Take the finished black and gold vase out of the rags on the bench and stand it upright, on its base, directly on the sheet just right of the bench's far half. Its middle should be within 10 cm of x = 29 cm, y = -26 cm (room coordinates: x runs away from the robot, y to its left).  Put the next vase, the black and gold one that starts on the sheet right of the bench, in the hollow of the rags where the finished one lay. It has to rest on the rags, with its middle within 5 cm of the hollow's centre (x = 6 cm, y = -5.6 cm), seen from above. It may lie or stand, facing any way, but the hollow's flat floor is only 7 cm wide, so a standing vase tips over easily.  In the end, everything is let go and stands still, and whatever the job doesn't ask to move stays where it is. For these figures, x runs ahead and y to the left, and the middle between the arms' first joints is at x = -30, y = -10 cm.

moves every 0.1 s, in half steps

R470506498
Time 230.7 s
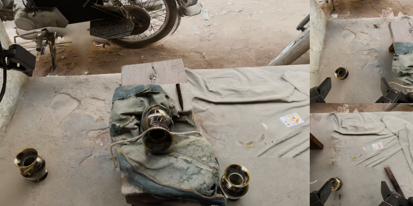C547 R599601358500589545600499501088e587547208 L421595360500587549600501499089e439547210

R442510496
R413514493
R426510495
R421510493500500502500
R417510493
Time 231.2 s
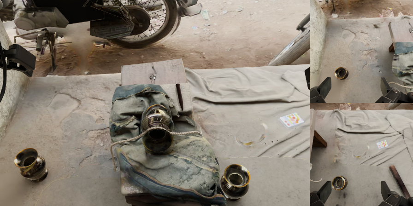C547 R587603357501590544600498501088e588548208 L421595360500587549600501499089e439547210

R403512492
R425510493
R423510493
R417512493
R405514494500502504500
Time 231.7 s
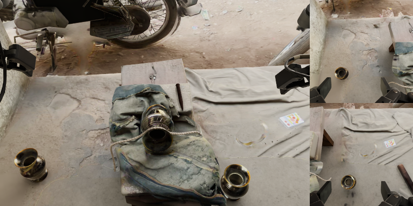C547 R573606356501590543600498501088e589548208 L421595360500587549600501499089e439547210

R426512495
R424514497
R418516497
R402518498
R422514499
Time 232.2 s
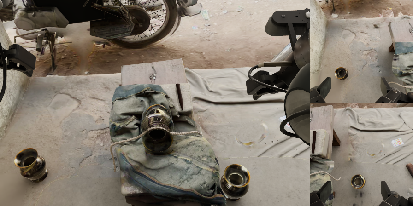C547 R559608354501590544600498501088e591547209 L421595360500587549600501499089e439547210

R420514499496500502500
R414512499
R398512498
R418510501
R414512499
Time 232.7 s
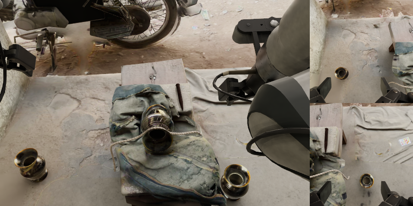C547 R546611353501590543600498502088e590543213 L421595360500587549600501499089e439547210

R408512500494502504500
R396514497494502504500
R416510499494500504500
R412512500494500504500
R406514498496500504500
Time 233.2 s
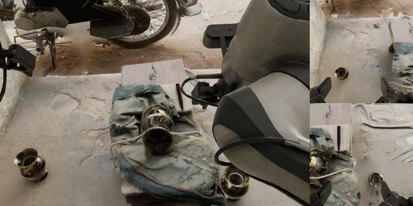C547 R533613352501591542600498501088e588538218 L421595360500587549600501499089e439547210

R394516497
R414514495
R412514496494502504500
R410514498494502504500
R402514498494502504500
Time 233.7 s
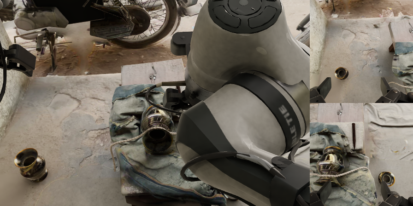C547 R518616350501591542600498502088e584533225 L421595360500587549600501499089e439547210

R418512501494502502500
R428512505494502502500
R438508508
R442508508
R448506507
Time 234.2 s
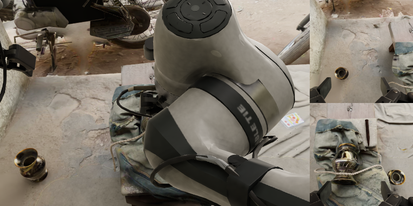C547 R507618349500592540600499502088e579530231 L421595360500587549600501499089e439547210

R456504507
R462502506
R468502508
R470502508
R473502510
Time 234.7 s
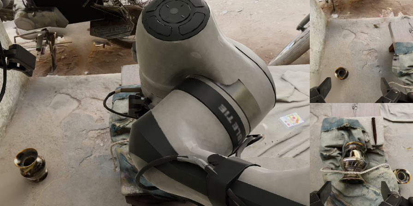C547 R501619349499592539600500502088e577528234 L421595360500587549600501499089e439547210

R473500510
R479500509
R485498511
R491498511
R493496512
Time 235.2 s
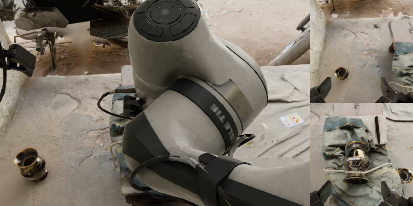C547 R499619348499592539600500502088e576528235 L421595360500587549600501499089e439547210

R493496512
R493496510
R493496510
R495496510
R495498510
R495498510
R495498510
R495498510
R495498510
R495498508
R494498506
R496498504
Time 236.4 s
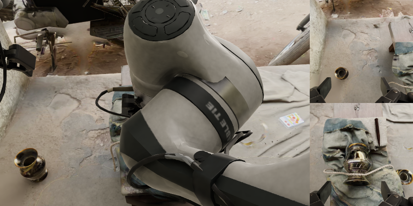C547 R499619350500592540600500501088e575527236 L421595360500587549600501499089e439547210

hold
hold
hold
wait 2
R499528510
R497556520502502500500
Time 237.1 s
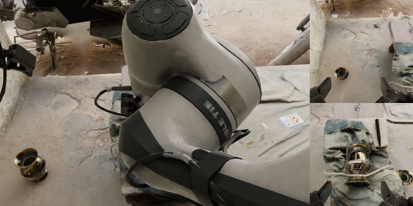C547 R498620351500592540600500501088e574527237 L421595360500587549600501499089e439547210

R497558520
R501570520
R501568518
R501558514
R503554510
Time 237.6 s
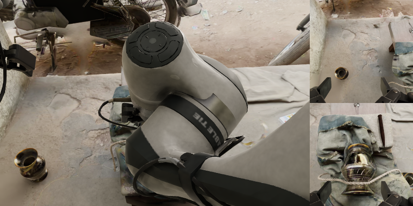C547 R497631354500591541600499501088e569525244 L421595360500587549600501499089e439547210

R503548508
R504542506
R506536504
R508530501
R508528499
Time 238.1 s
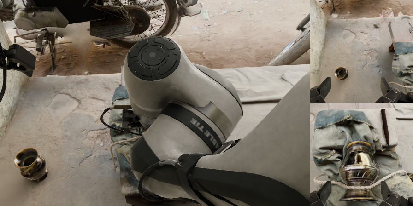C547 R497637356500592540600500501088e567524250 L421595360500587549600501499089e439547210

R508526497
R508526497
R510526497
R510520499
R510514499
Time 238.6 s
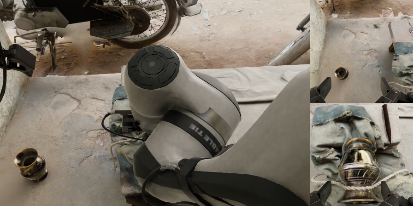C547 R496640355500592540600500501088e566524251 L421595360500587549600501499089e439547210

R510510499
R510508499
R510506499
R510506499
R512506499
R512506499
R512506499
R512506499
R512506499
R510504499
R508502499
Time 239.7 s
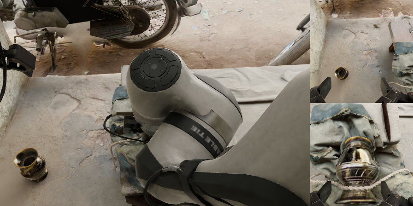C547 R497642355500592540600500501088e566524252 L421595360500587549600501499089e439547210

R504500502
R504498502
R502498502
R504498502
R504498502
R502498502
R502496502
R502496502
R502496502
R502496502
R502496502502500500460
R502496502502500500460
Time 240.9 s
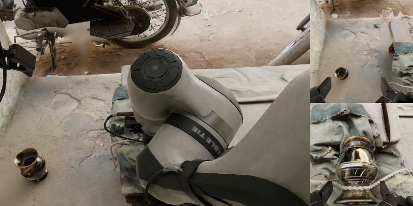C547 R497642355500592540600500501080e566524252 L421595360500587549600501499089e439547210

R504496502502500500460
R504498502502502500460
R504498500502502500460
R502498500502500500460
R502498500502500500460
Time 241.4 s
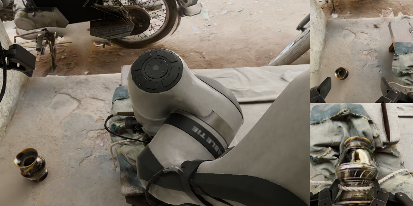C547 R497642355500592540600500500064e566524251 L421595360500587549600501499089e439547210

hold
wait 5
R502472500
R502448500
R506406500494508504490
R512372499487516511460
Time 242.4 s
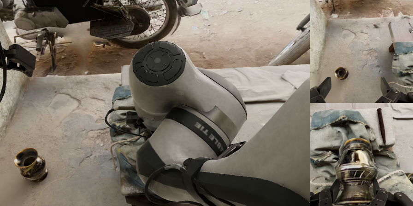C547 R499636356500591541600501497062e568524248 L421595360500587549600501499089e439547210

R527352510479524519460
R541348517476528526460
R554378525474526526490
R558410526474522526490
R556436527474520526490
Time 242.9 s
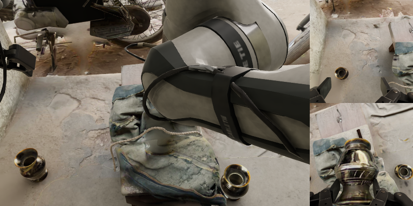C547 R509614362496594533597512478062e575525241 L421595360500587549600501499089e439547210

R533462514479512519490
R533474520479510519490
R538478526479512519490
R549478539475516522490
R536482534479510519490
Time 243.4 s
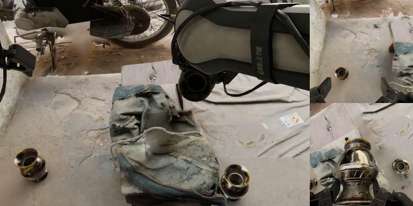C547 R522608368490596525591519462062e577524243 L421595360500587549600501499089e439547210

R535492542479510521490
R535500546477512523490
R543506553475514524490
R531504544479510519490
R529512550479510521490
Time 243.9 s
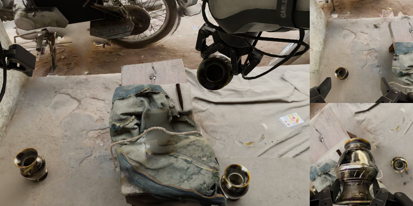C547 R533609376484597519583524450062e578522250 L421595360500587549600501499089e439547210

R527520554479512523490
R534528560478516527490
R521522549481510523490
R520530555481510523490
R518536557480512525490
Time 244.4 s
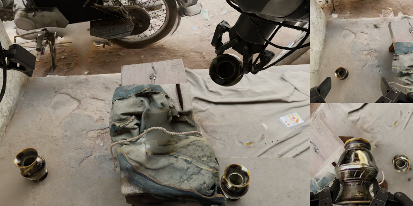C547 R541615384476596513575526439062e579520261 L421595360500587549600501499089e439547210

R522544565480516527490
R514534555483512523490
R512542559483512523490
R510550561484514525490
R512560567484518527490
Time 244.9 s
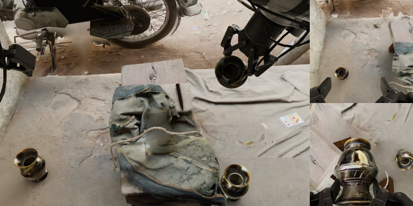C547 R547623392468594507564527428062e581520274 L421595360500587549600501499089e439547210

R508546558487514521490
R506554560487514523490
R502560560486516525490
R502570564484520527490
R506582566484522527490
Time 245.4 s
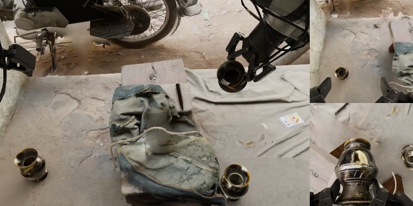C547 R551634399459591503551526418062e583522288 L421595360500587549600501499089e439547210

R504588568482522527490
R502592566482522527490
R498594564484524529490
R496594562484524529490
R496594560484524527490
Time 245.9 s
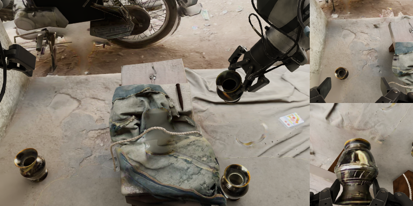C547 R553651406448585501534521408062e587528305 L421595360500587549600501499089e439547210

R494596557484524527490
R491598555484524527490
R491598551484526527490
R491602547486526527490
R491602545486526527490
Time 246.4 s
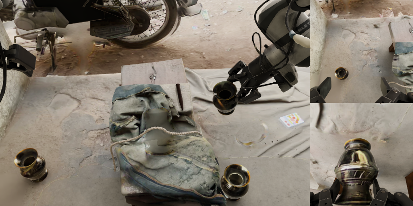C547 R553668412437578501516514402062e592538320 L421595360500587549600501499089e439547210

R491602541486526527490
R488604539486526527490
R488604535486526527490
R488602533486526525490
R488574529491518521490
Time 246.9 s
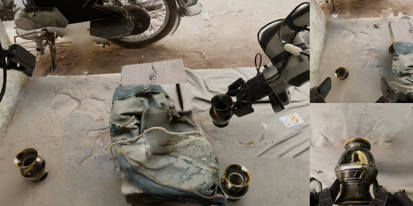C547 R553686414429570503499503400062e596549332 L421595360500587549600501499089e439547210

R488566527495514516490
R486556525497512514490
R485552523499510514490
R487550521499510512490
R489546519501508512490
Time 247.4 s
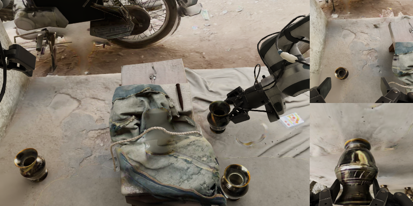C547 R553695415426567504493499400062e598557337 L421595360500587549600501499089e439547210

R489542517501506510490
R489536517503506508490
R489532517503504508490
R489530515503504508490
R491530515503504508490
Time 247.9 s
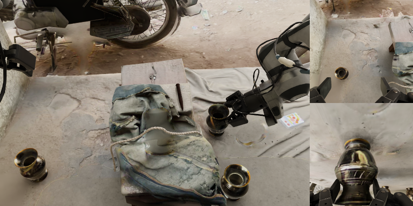C547 R553700416425566505492498400062e599561339 L421595360500587549600501499089e439547210

R491528513504504508490
R491522513504504506490
R491516513504504506490
R491512513502502506490
R491510511502502506490
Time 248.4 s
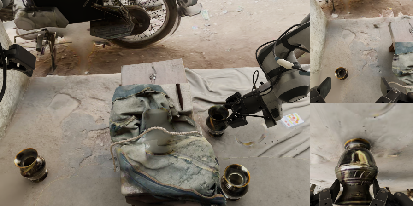C547 R553701416425566505492499400062e599562340 L421595360500587549600501499089e439547210

R491510511502502506490
R491512509502502506490
R490512507502502506490
R490512507502502506490
R490512507502502506490
R490512507502502506490
R490512507502502506490
R490510507502502506490
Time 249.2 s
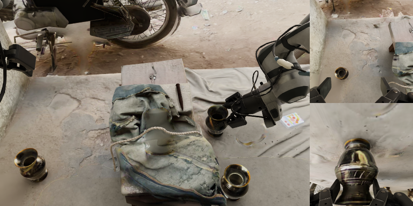C547 R552702417425566506492500400062e599563340 L421595360500587549600501499089e439547210

R492508506
R496504504
hold
hold
hold
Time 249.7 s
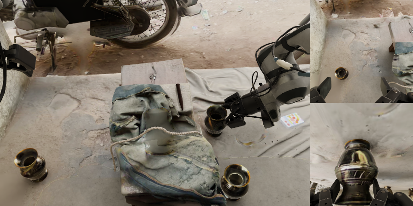C547 R552703417424565507491500400062e599564341 L421595360500587549600501499089e439547210

R500502500500500502526
R500500500500500502526
R500500500498500502526
R498502498498500502519
R498502496498500502510
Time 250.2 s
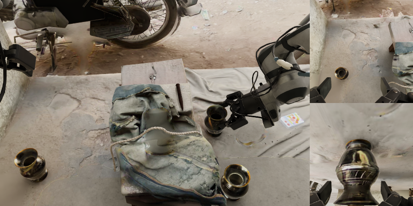C547 R552703418424565507491501400088e600564341 L421595360500587549600501499089e439547210

R498502496
R498500496
hold
R500500496
R500500496
R500500496
R500500496
hold
R500498498
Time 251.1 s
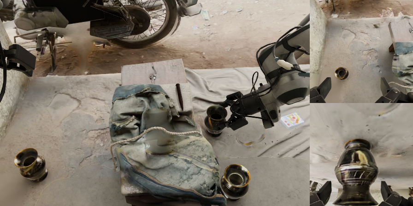C547 R552703418423564507491500400088e600564341 L421595360500587549600501499089e439547210

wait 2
R518490497
R538482496
R563470490500496498500
R583460483500492498500
R581458479500490496500
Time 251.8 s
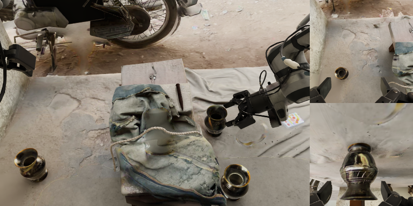C547 R559700418422563507491500400088e603563340 L421595360500587549600501499089e439547210

R573458457500482496500
R562460434498474494500
R555464416498468494500
R542468401498466494500
R533470390498466494500
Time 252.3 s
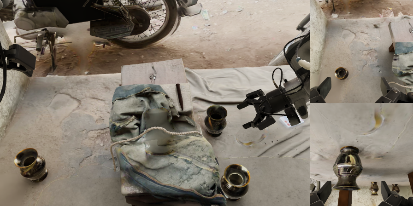C547 R570694409422562496504500400088e606559337 L421595360500587549600501499089e439547210

R529474382499466492500
R522476378499466492500
R518474377499466492500
R516474377500466494500
R514476375500466494500
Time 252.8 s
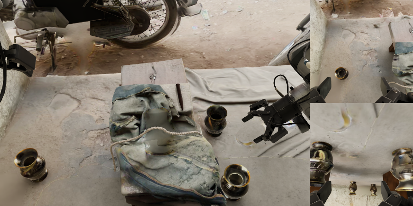C547 R572692391424563482523499403088e606554333 L421595360500587549600501499089e439547210

R512476375500466494500
R510478381500468494500
R510480407499474492500
R511482417499476492500
R509482427499478492500
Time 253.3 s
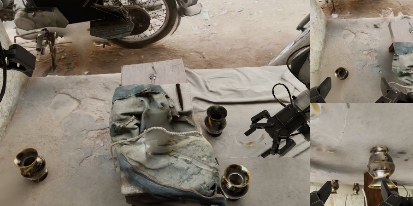C547 R573691375428563470537499407088e605549329 L421595360500587549600501499089e439547210

R508484431500480494500
R508486437500482494500
R508486443500484494500
R509488451499484492500
R509486455501486492500
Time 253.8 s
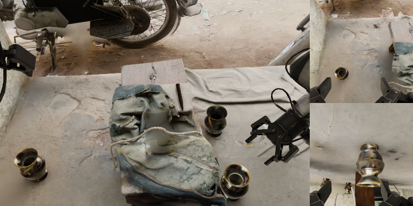C547 R572690368430562465543499410088e604547328 L421595360500587549600501499089e439547210

R509486457501486492500
R509488459501486492500
R511488459501486492500
R512490467501488492500
R512492473501490492500
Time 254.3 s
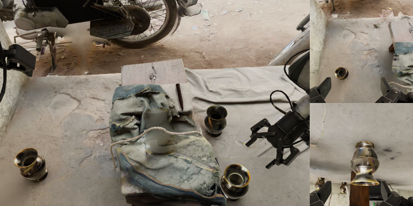C547 R572690365431563463547499412088e604545327 L421595360500587549600501499089e439547210

R513492477502492494500
R513492479502492494500
R513492479499492492500
R511492481499492492500
R511492481499492492500
R511492481499494492500
R511492481499494492500
R511492481499494492500
R511492481499494492500
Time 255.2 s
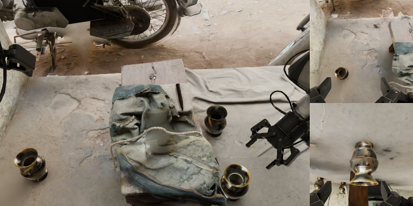C547 R572690364432563462547499412088e603545326 L421595360500587549600501499089e439547210

R511492481499494492500
R509492485500494494500
R505492490502496496500
R504496496
R504500498
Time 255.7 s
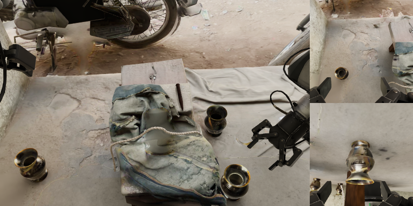C547 R573688362434564461550498413088e602543325 L421595360500587549600501499089e439547210

R504502498
R504504498
R504504498
R504504500
R504504500
R502504502
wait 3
R483522489
R462542476502500496500
R460544476
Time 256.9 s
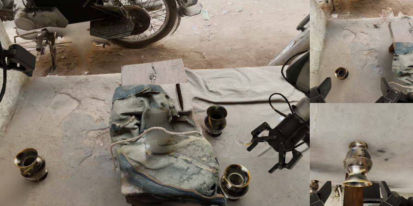C547 R572690359436565460550497414088e601543325 L421595360500587549600501499089e439547210

R448548475
R445546479
R449544485504504502500
R453540489504504502500
R457534493502506504500
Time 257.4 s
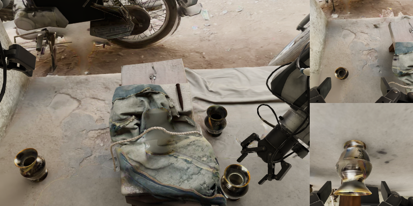C547 R565697354438567459552496414088e598544327 L421595360500587549600501499089e439547210

R460528495502506504500
R466524498502506504500
R468522500502506504500
R470518500502506504500
R470518500502506504500
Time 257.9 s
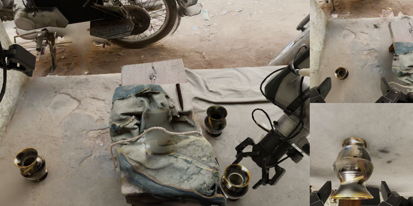C547 R561699352438567460551496414088e597545328 L421595360500587549600501499089e439547210

R470518500502504504500
R470518500502504504500
R474516504502504504500
R478514505502506504500
R483512509502506504500
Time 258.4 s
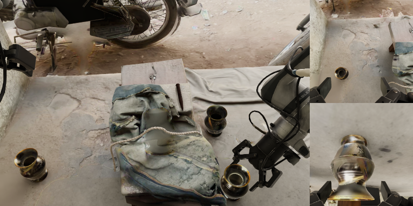C547 R558700350438567459552496414088e597545328 L421595360500587549600501499089e439547210

R485512509502506504500
R485512509502506504500
R485512509502506504500
R485512509502504504500
R485512509502504504500
R485512509502504504500
R485512509502504504500
R485512509502506504500
R487510509
R492508506
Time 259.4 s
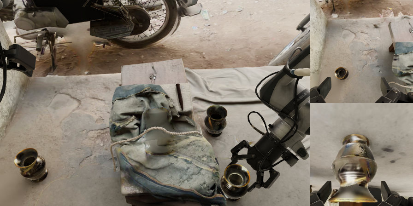C547 R557701351437567461550497414088e596546329 L421595360500587549600501499089e439547210

R496506506
R497504508
R497502508
R497502508
R497502508
R497502508
R497502508
R498502506
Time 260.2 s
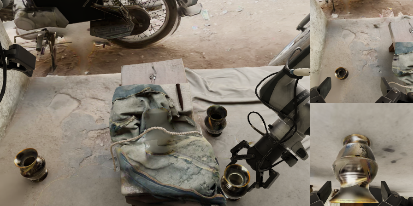C547 R557701351436567461550497413088e597546329 L421595360500587549600501499089e439547210

R498502506
R500502504
R500502504
R500502504
R500502504
R500500504
R500500504
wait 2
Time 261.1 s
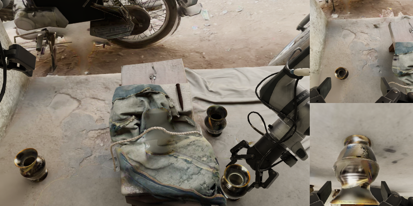C547 R556701351436566462549498413088e597546329 L421595360500587549600501499089e439547210

hold
hold
R500500500500500500460
R500500500500500500460
R500500500500498500460
R500500500500498500460
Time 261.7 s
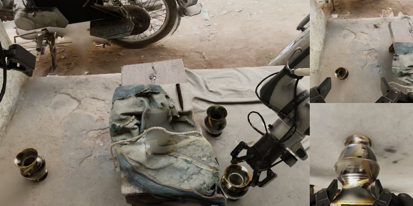C547 R556701352436566462549498413070e597547329 L421595360500587549600501499089e439547210

R500500500500500500460
R500500500500500500460
R502500500500500500460
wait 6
R500474500
R500448500
R502406500510490495490
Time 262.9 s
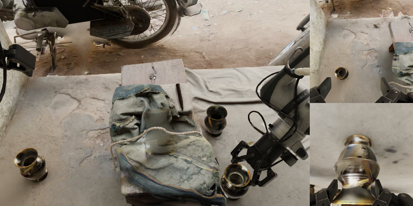C547 R557700353436567463549499413070e597545327 L421595360500587549600501499089e439547210

R502366498519482489490
R505334490527474482490
R505360478521478483490
R504354470523476481490
R506354466525476478490
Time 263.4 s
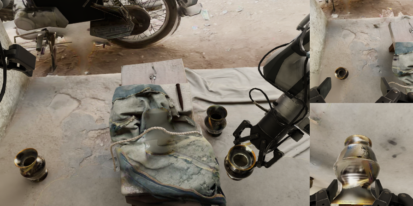C547 R557679357444576468559509420070e591530309 L421595360500587549600501499089e439547210

R510344469528472474490
R508332473532472472490
R504326474534472472490
R498326472534472472490
R496330470534472472490
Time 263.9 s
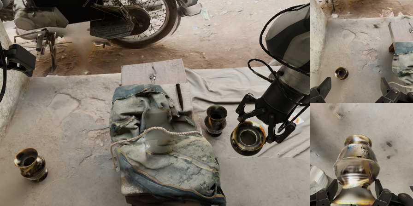C547 R557651358459588477574517435070e583520278 L421595360500587549600501499089e439547210

R488336471534472472490
R480342473534474472490
R464350476536474472490
R452356477536476474490
R431368480534476474490
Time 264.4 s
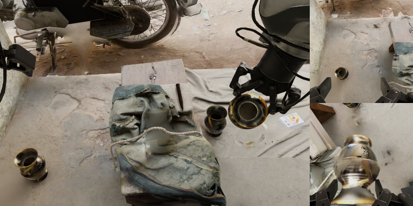C547 R550624358474596493587520454070e578523249 L421595360500587549600501499089e439547210

R417376481534476474490
R413406483531478476490
R415430483527482478490
R419448487523484481490
R421468493523486483490
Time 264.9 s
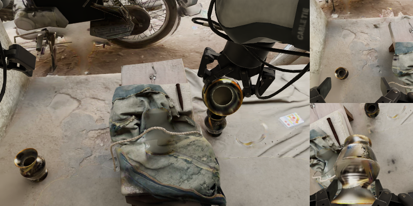C547 R531610356485599508594516472070e577527236 L421595360500587549600501499089e439547210

R418480499525486482490
R414488499525486482490
R414502497525486482490
R414514499525486484490
R416524499525486486490
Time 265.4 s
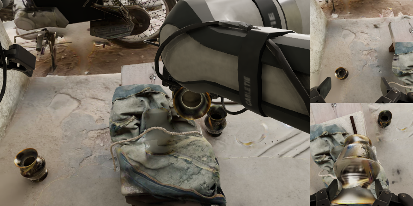C547 R514611354492598520598511484070e575528235 L421595360500587549600501499089e439547210

R424540501525486486490
R432554502525486486490
R440564502525486486490
R456574503525486486490
R470580506525488486490
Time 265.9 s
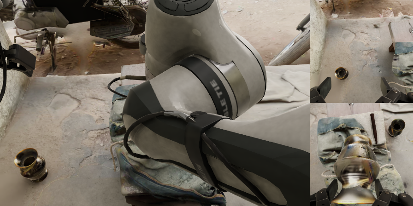C547 R501624353496594533600505496070e571527238 L421595360500587549600501499089e439547210

R483576509523488487490
R493556510519492489490
R499550510514496493460
R505544510510498495460
R500500500500500500460
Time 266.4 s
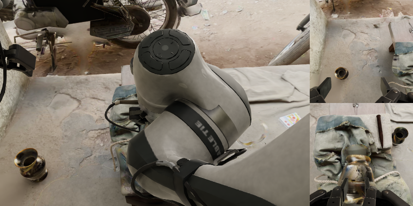C547 R499632355499591542600501501028e567527240 L421595360500587549600501499089e439547210

R500500500500500500465
R502502498500500498476
R502504498500500498487
R502504498
R502502498
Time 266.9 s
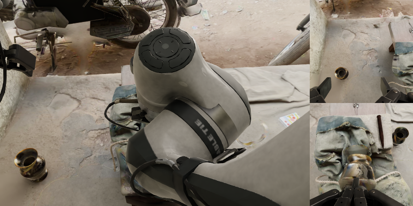C547 R499632355498591542600501501000e567527240 L421595360500587549600501499089e439547210

R502502498
R503478478502502498540
R501454458504502496540
R501448446504504496540
R502448444506504496540
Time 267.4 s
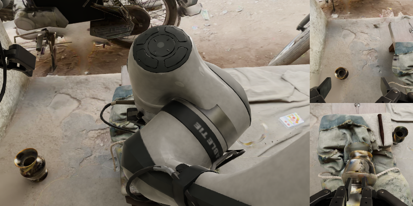C547 R498629352499591542600500502027e568528237 L421595360500587549600501499089e439547210

R507458451506506498540
R510470461504506498540
R514478469504506498540
R514482471502506498537
R514484471502506500527
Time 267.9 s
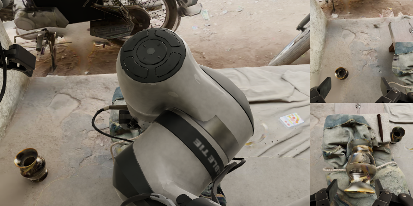C547 R497624346500590544600499501076e571532230 L421595360500587549600501499089e439547210

R514486471502506500518
R514486473502506500508
R515490479502506500500
R515492483
R515494487
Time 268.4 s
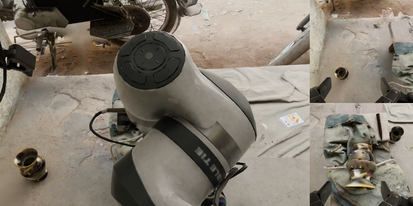C547 R497623344501589545600499500088e572533227 L421595360500587549600501499089e439547210

R513494487
R513494487
R513494487
R513494487
R513494487
R513494487
R511494489
R507496492
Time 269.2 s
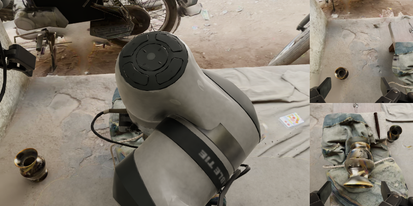C547 R498623343501589545600499499088e573533226 L421595360500587549600501499089e439547210

R504498496
hold
hold
hold
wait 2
R499530512500502500500
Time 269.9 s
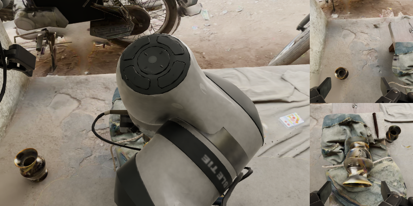C547 R499623342502589545600499498088e573534225 L421595360500587549600501499089e439547210

R500558524504504500500
R498574532506504500500
R494580534506502500500
R492572533
R490558529
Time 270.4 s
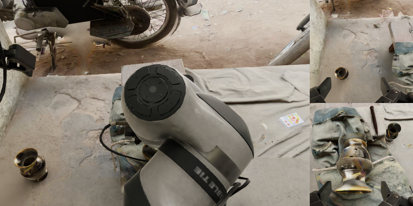C547 R500634346504588547600499495088e568533228 L421595360500587549600501499089e439547210

R488548525
R487532521
R489526517
R489524513
R489524513
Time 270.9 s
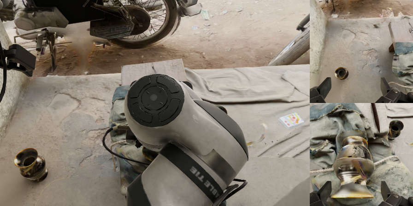C547 R500639347503589546600499494088e564532232 L421595360500587549600501499089e439547210

R491526513
R491526513
R491526513
R491520513
R489514513
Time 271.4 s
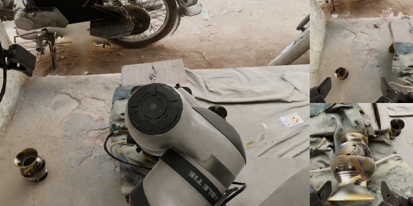C547 R500643347504589546600499494088e562531234 L421595360500587549600501499089e439547210

R489508511
R489506511
R489504509
R489504511
R489504511
R489504511
R489504511
R489504511
R490504507
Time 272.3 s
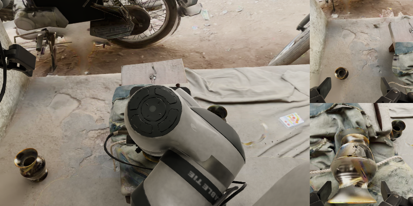C547 R500643348503588547600499495088e562531235 L421595360500587549600501499089e439547210

R492504504
R494502502
R494500500
R496498500
R496498500
R496496502
R496496502
R496496502
R496496502
R496496502
R496498500
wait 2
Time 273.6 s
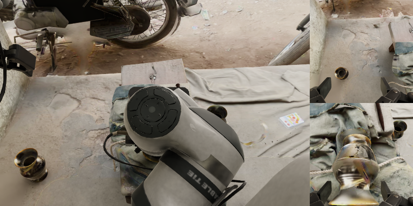C547 R499644349503588548600499496088e561531236 L421595360500587549600501499089e439547210

hold
hold
R500500500500500500460
R500500500500500500460
R500500500500500500460
R500500500500500500460
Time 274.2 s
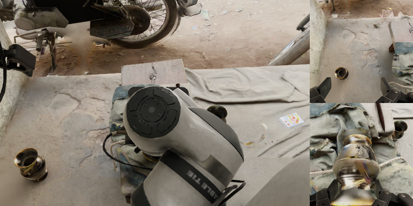C547 R498644349502588548600499496069e561531236 L421595360500587549600501499089e439547210

R502500500500502500460
R502500500500502500460
R502500500500502500460
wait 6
R502482500
R502464500
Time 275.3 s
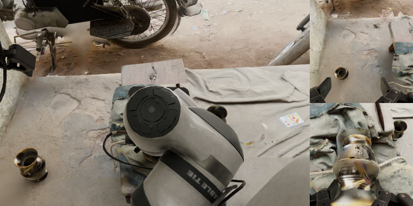C547 R499643349503588548600500495068e561531236 L421595360500587549600501499089e439547210

R502448506498498500490
R503436510496494500460
R501444518494490500460
R501458522492486501460
R499488520492488501460
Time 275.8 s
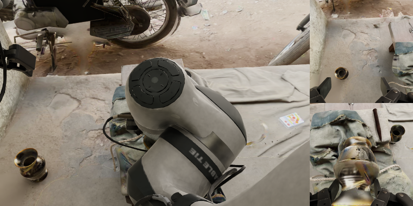C547 R500636353502589546600500496066e564530237 L421595360500587549600501499089e439547210

R497510512490488501490
R494522506492490501490
R493516508494490500490
R491512509498492502490
R491510509500492502490
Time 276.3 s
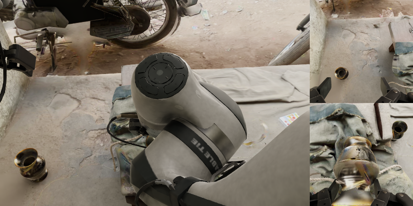C547 R500640353501591541600499498066e564528242 L421595360500587549600501499089e439547210

R491510509500492502490
R493512508502492502490
R495514508502494500490
R496514506502494500490
R500510506
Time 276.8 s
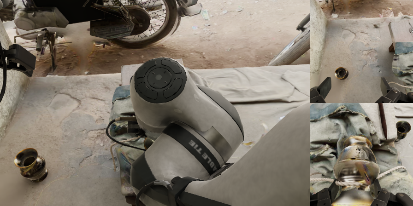C547 R499642354501591542600499500066e562527244 L421595360500587549600501499089e439547210

R500508504
R502506504
R502506504
R502506504
R502506504
R502506504
R502506504
R502506504
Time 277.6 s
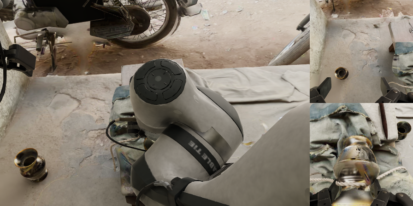C547 R499643354500591542600499501066e562527244 L421595360500587549600501499089e439547210

R502506504
R502506504
R502506504
R502506504
R502506504500498502523
R502506504500498502523
R502506504500498502523
R502504502498498502516
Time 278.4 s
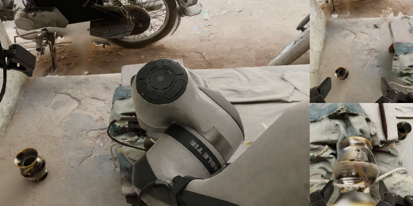C547 R499643354500591542600500500085e562527245 L421595360500587549600501499089e439547210

R500502498500498500506
hold
hold
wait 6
R502496498
R502478498
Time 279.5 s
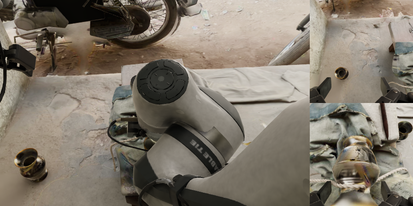C547 R499643354499591542600500501088e562527245 L421595360500587549600501499089e439547210

R502460498
R503436492
R505420484
R502396468
R501380454
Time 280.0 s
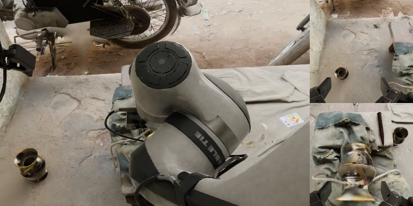C547 R499632353500590543600499502088e567528238 L421595360500587549600501499089e439547210

R500368444
R502364440
R503402452
R502442466494502502500
R503480480492502503500
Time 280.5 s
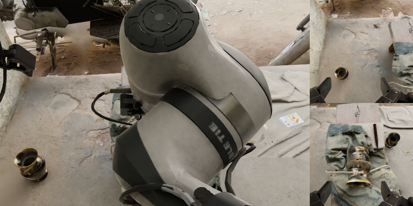C547 R499613347500589546600499502088e575533226 L421595360500587549600501499089e439547210

R503498488490502503500
R501502490490500503500
R499502490490500503500
R499502490490500503500
R499502488490500503500
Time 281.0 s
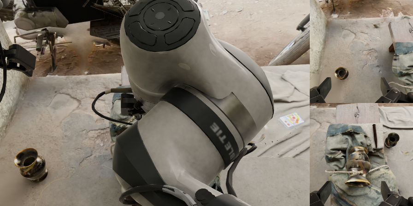C547 R500613346501589546600498502088e575533225 L421595360500587549600501499089e439547210

R499502488490502503500
R499502488490502503500
R499502488490502503500
R497502490490502505500
R497502490490502505500
R497500492492500503500
R497500492494500502500
R497500492494500502500
R496500492494500502500
R496500492494500502500
R496500492494500502500
R496500492494500502500
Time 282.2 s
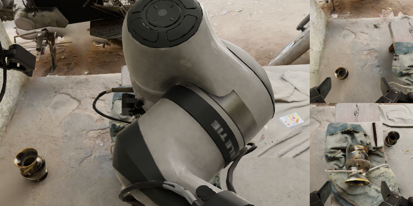C547 R500613346500590544600499501088e575533225 L421595360500587549600501499089e439547210

R496500492494500502500
R498498494
R498498496
R498498496
R498500496
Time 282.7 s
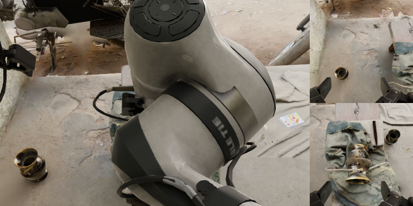C547 R500613345500590543600500501088e575533225 L421595360500587549600501499089e439547210

R496500496
R496500496
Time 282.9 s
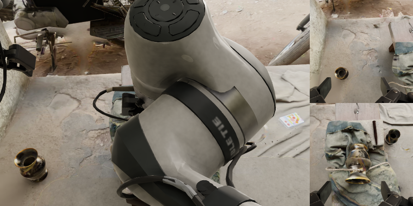C547 R500613345500590543600500501088e575533225 L421595360500587549600501499089e439547210

done
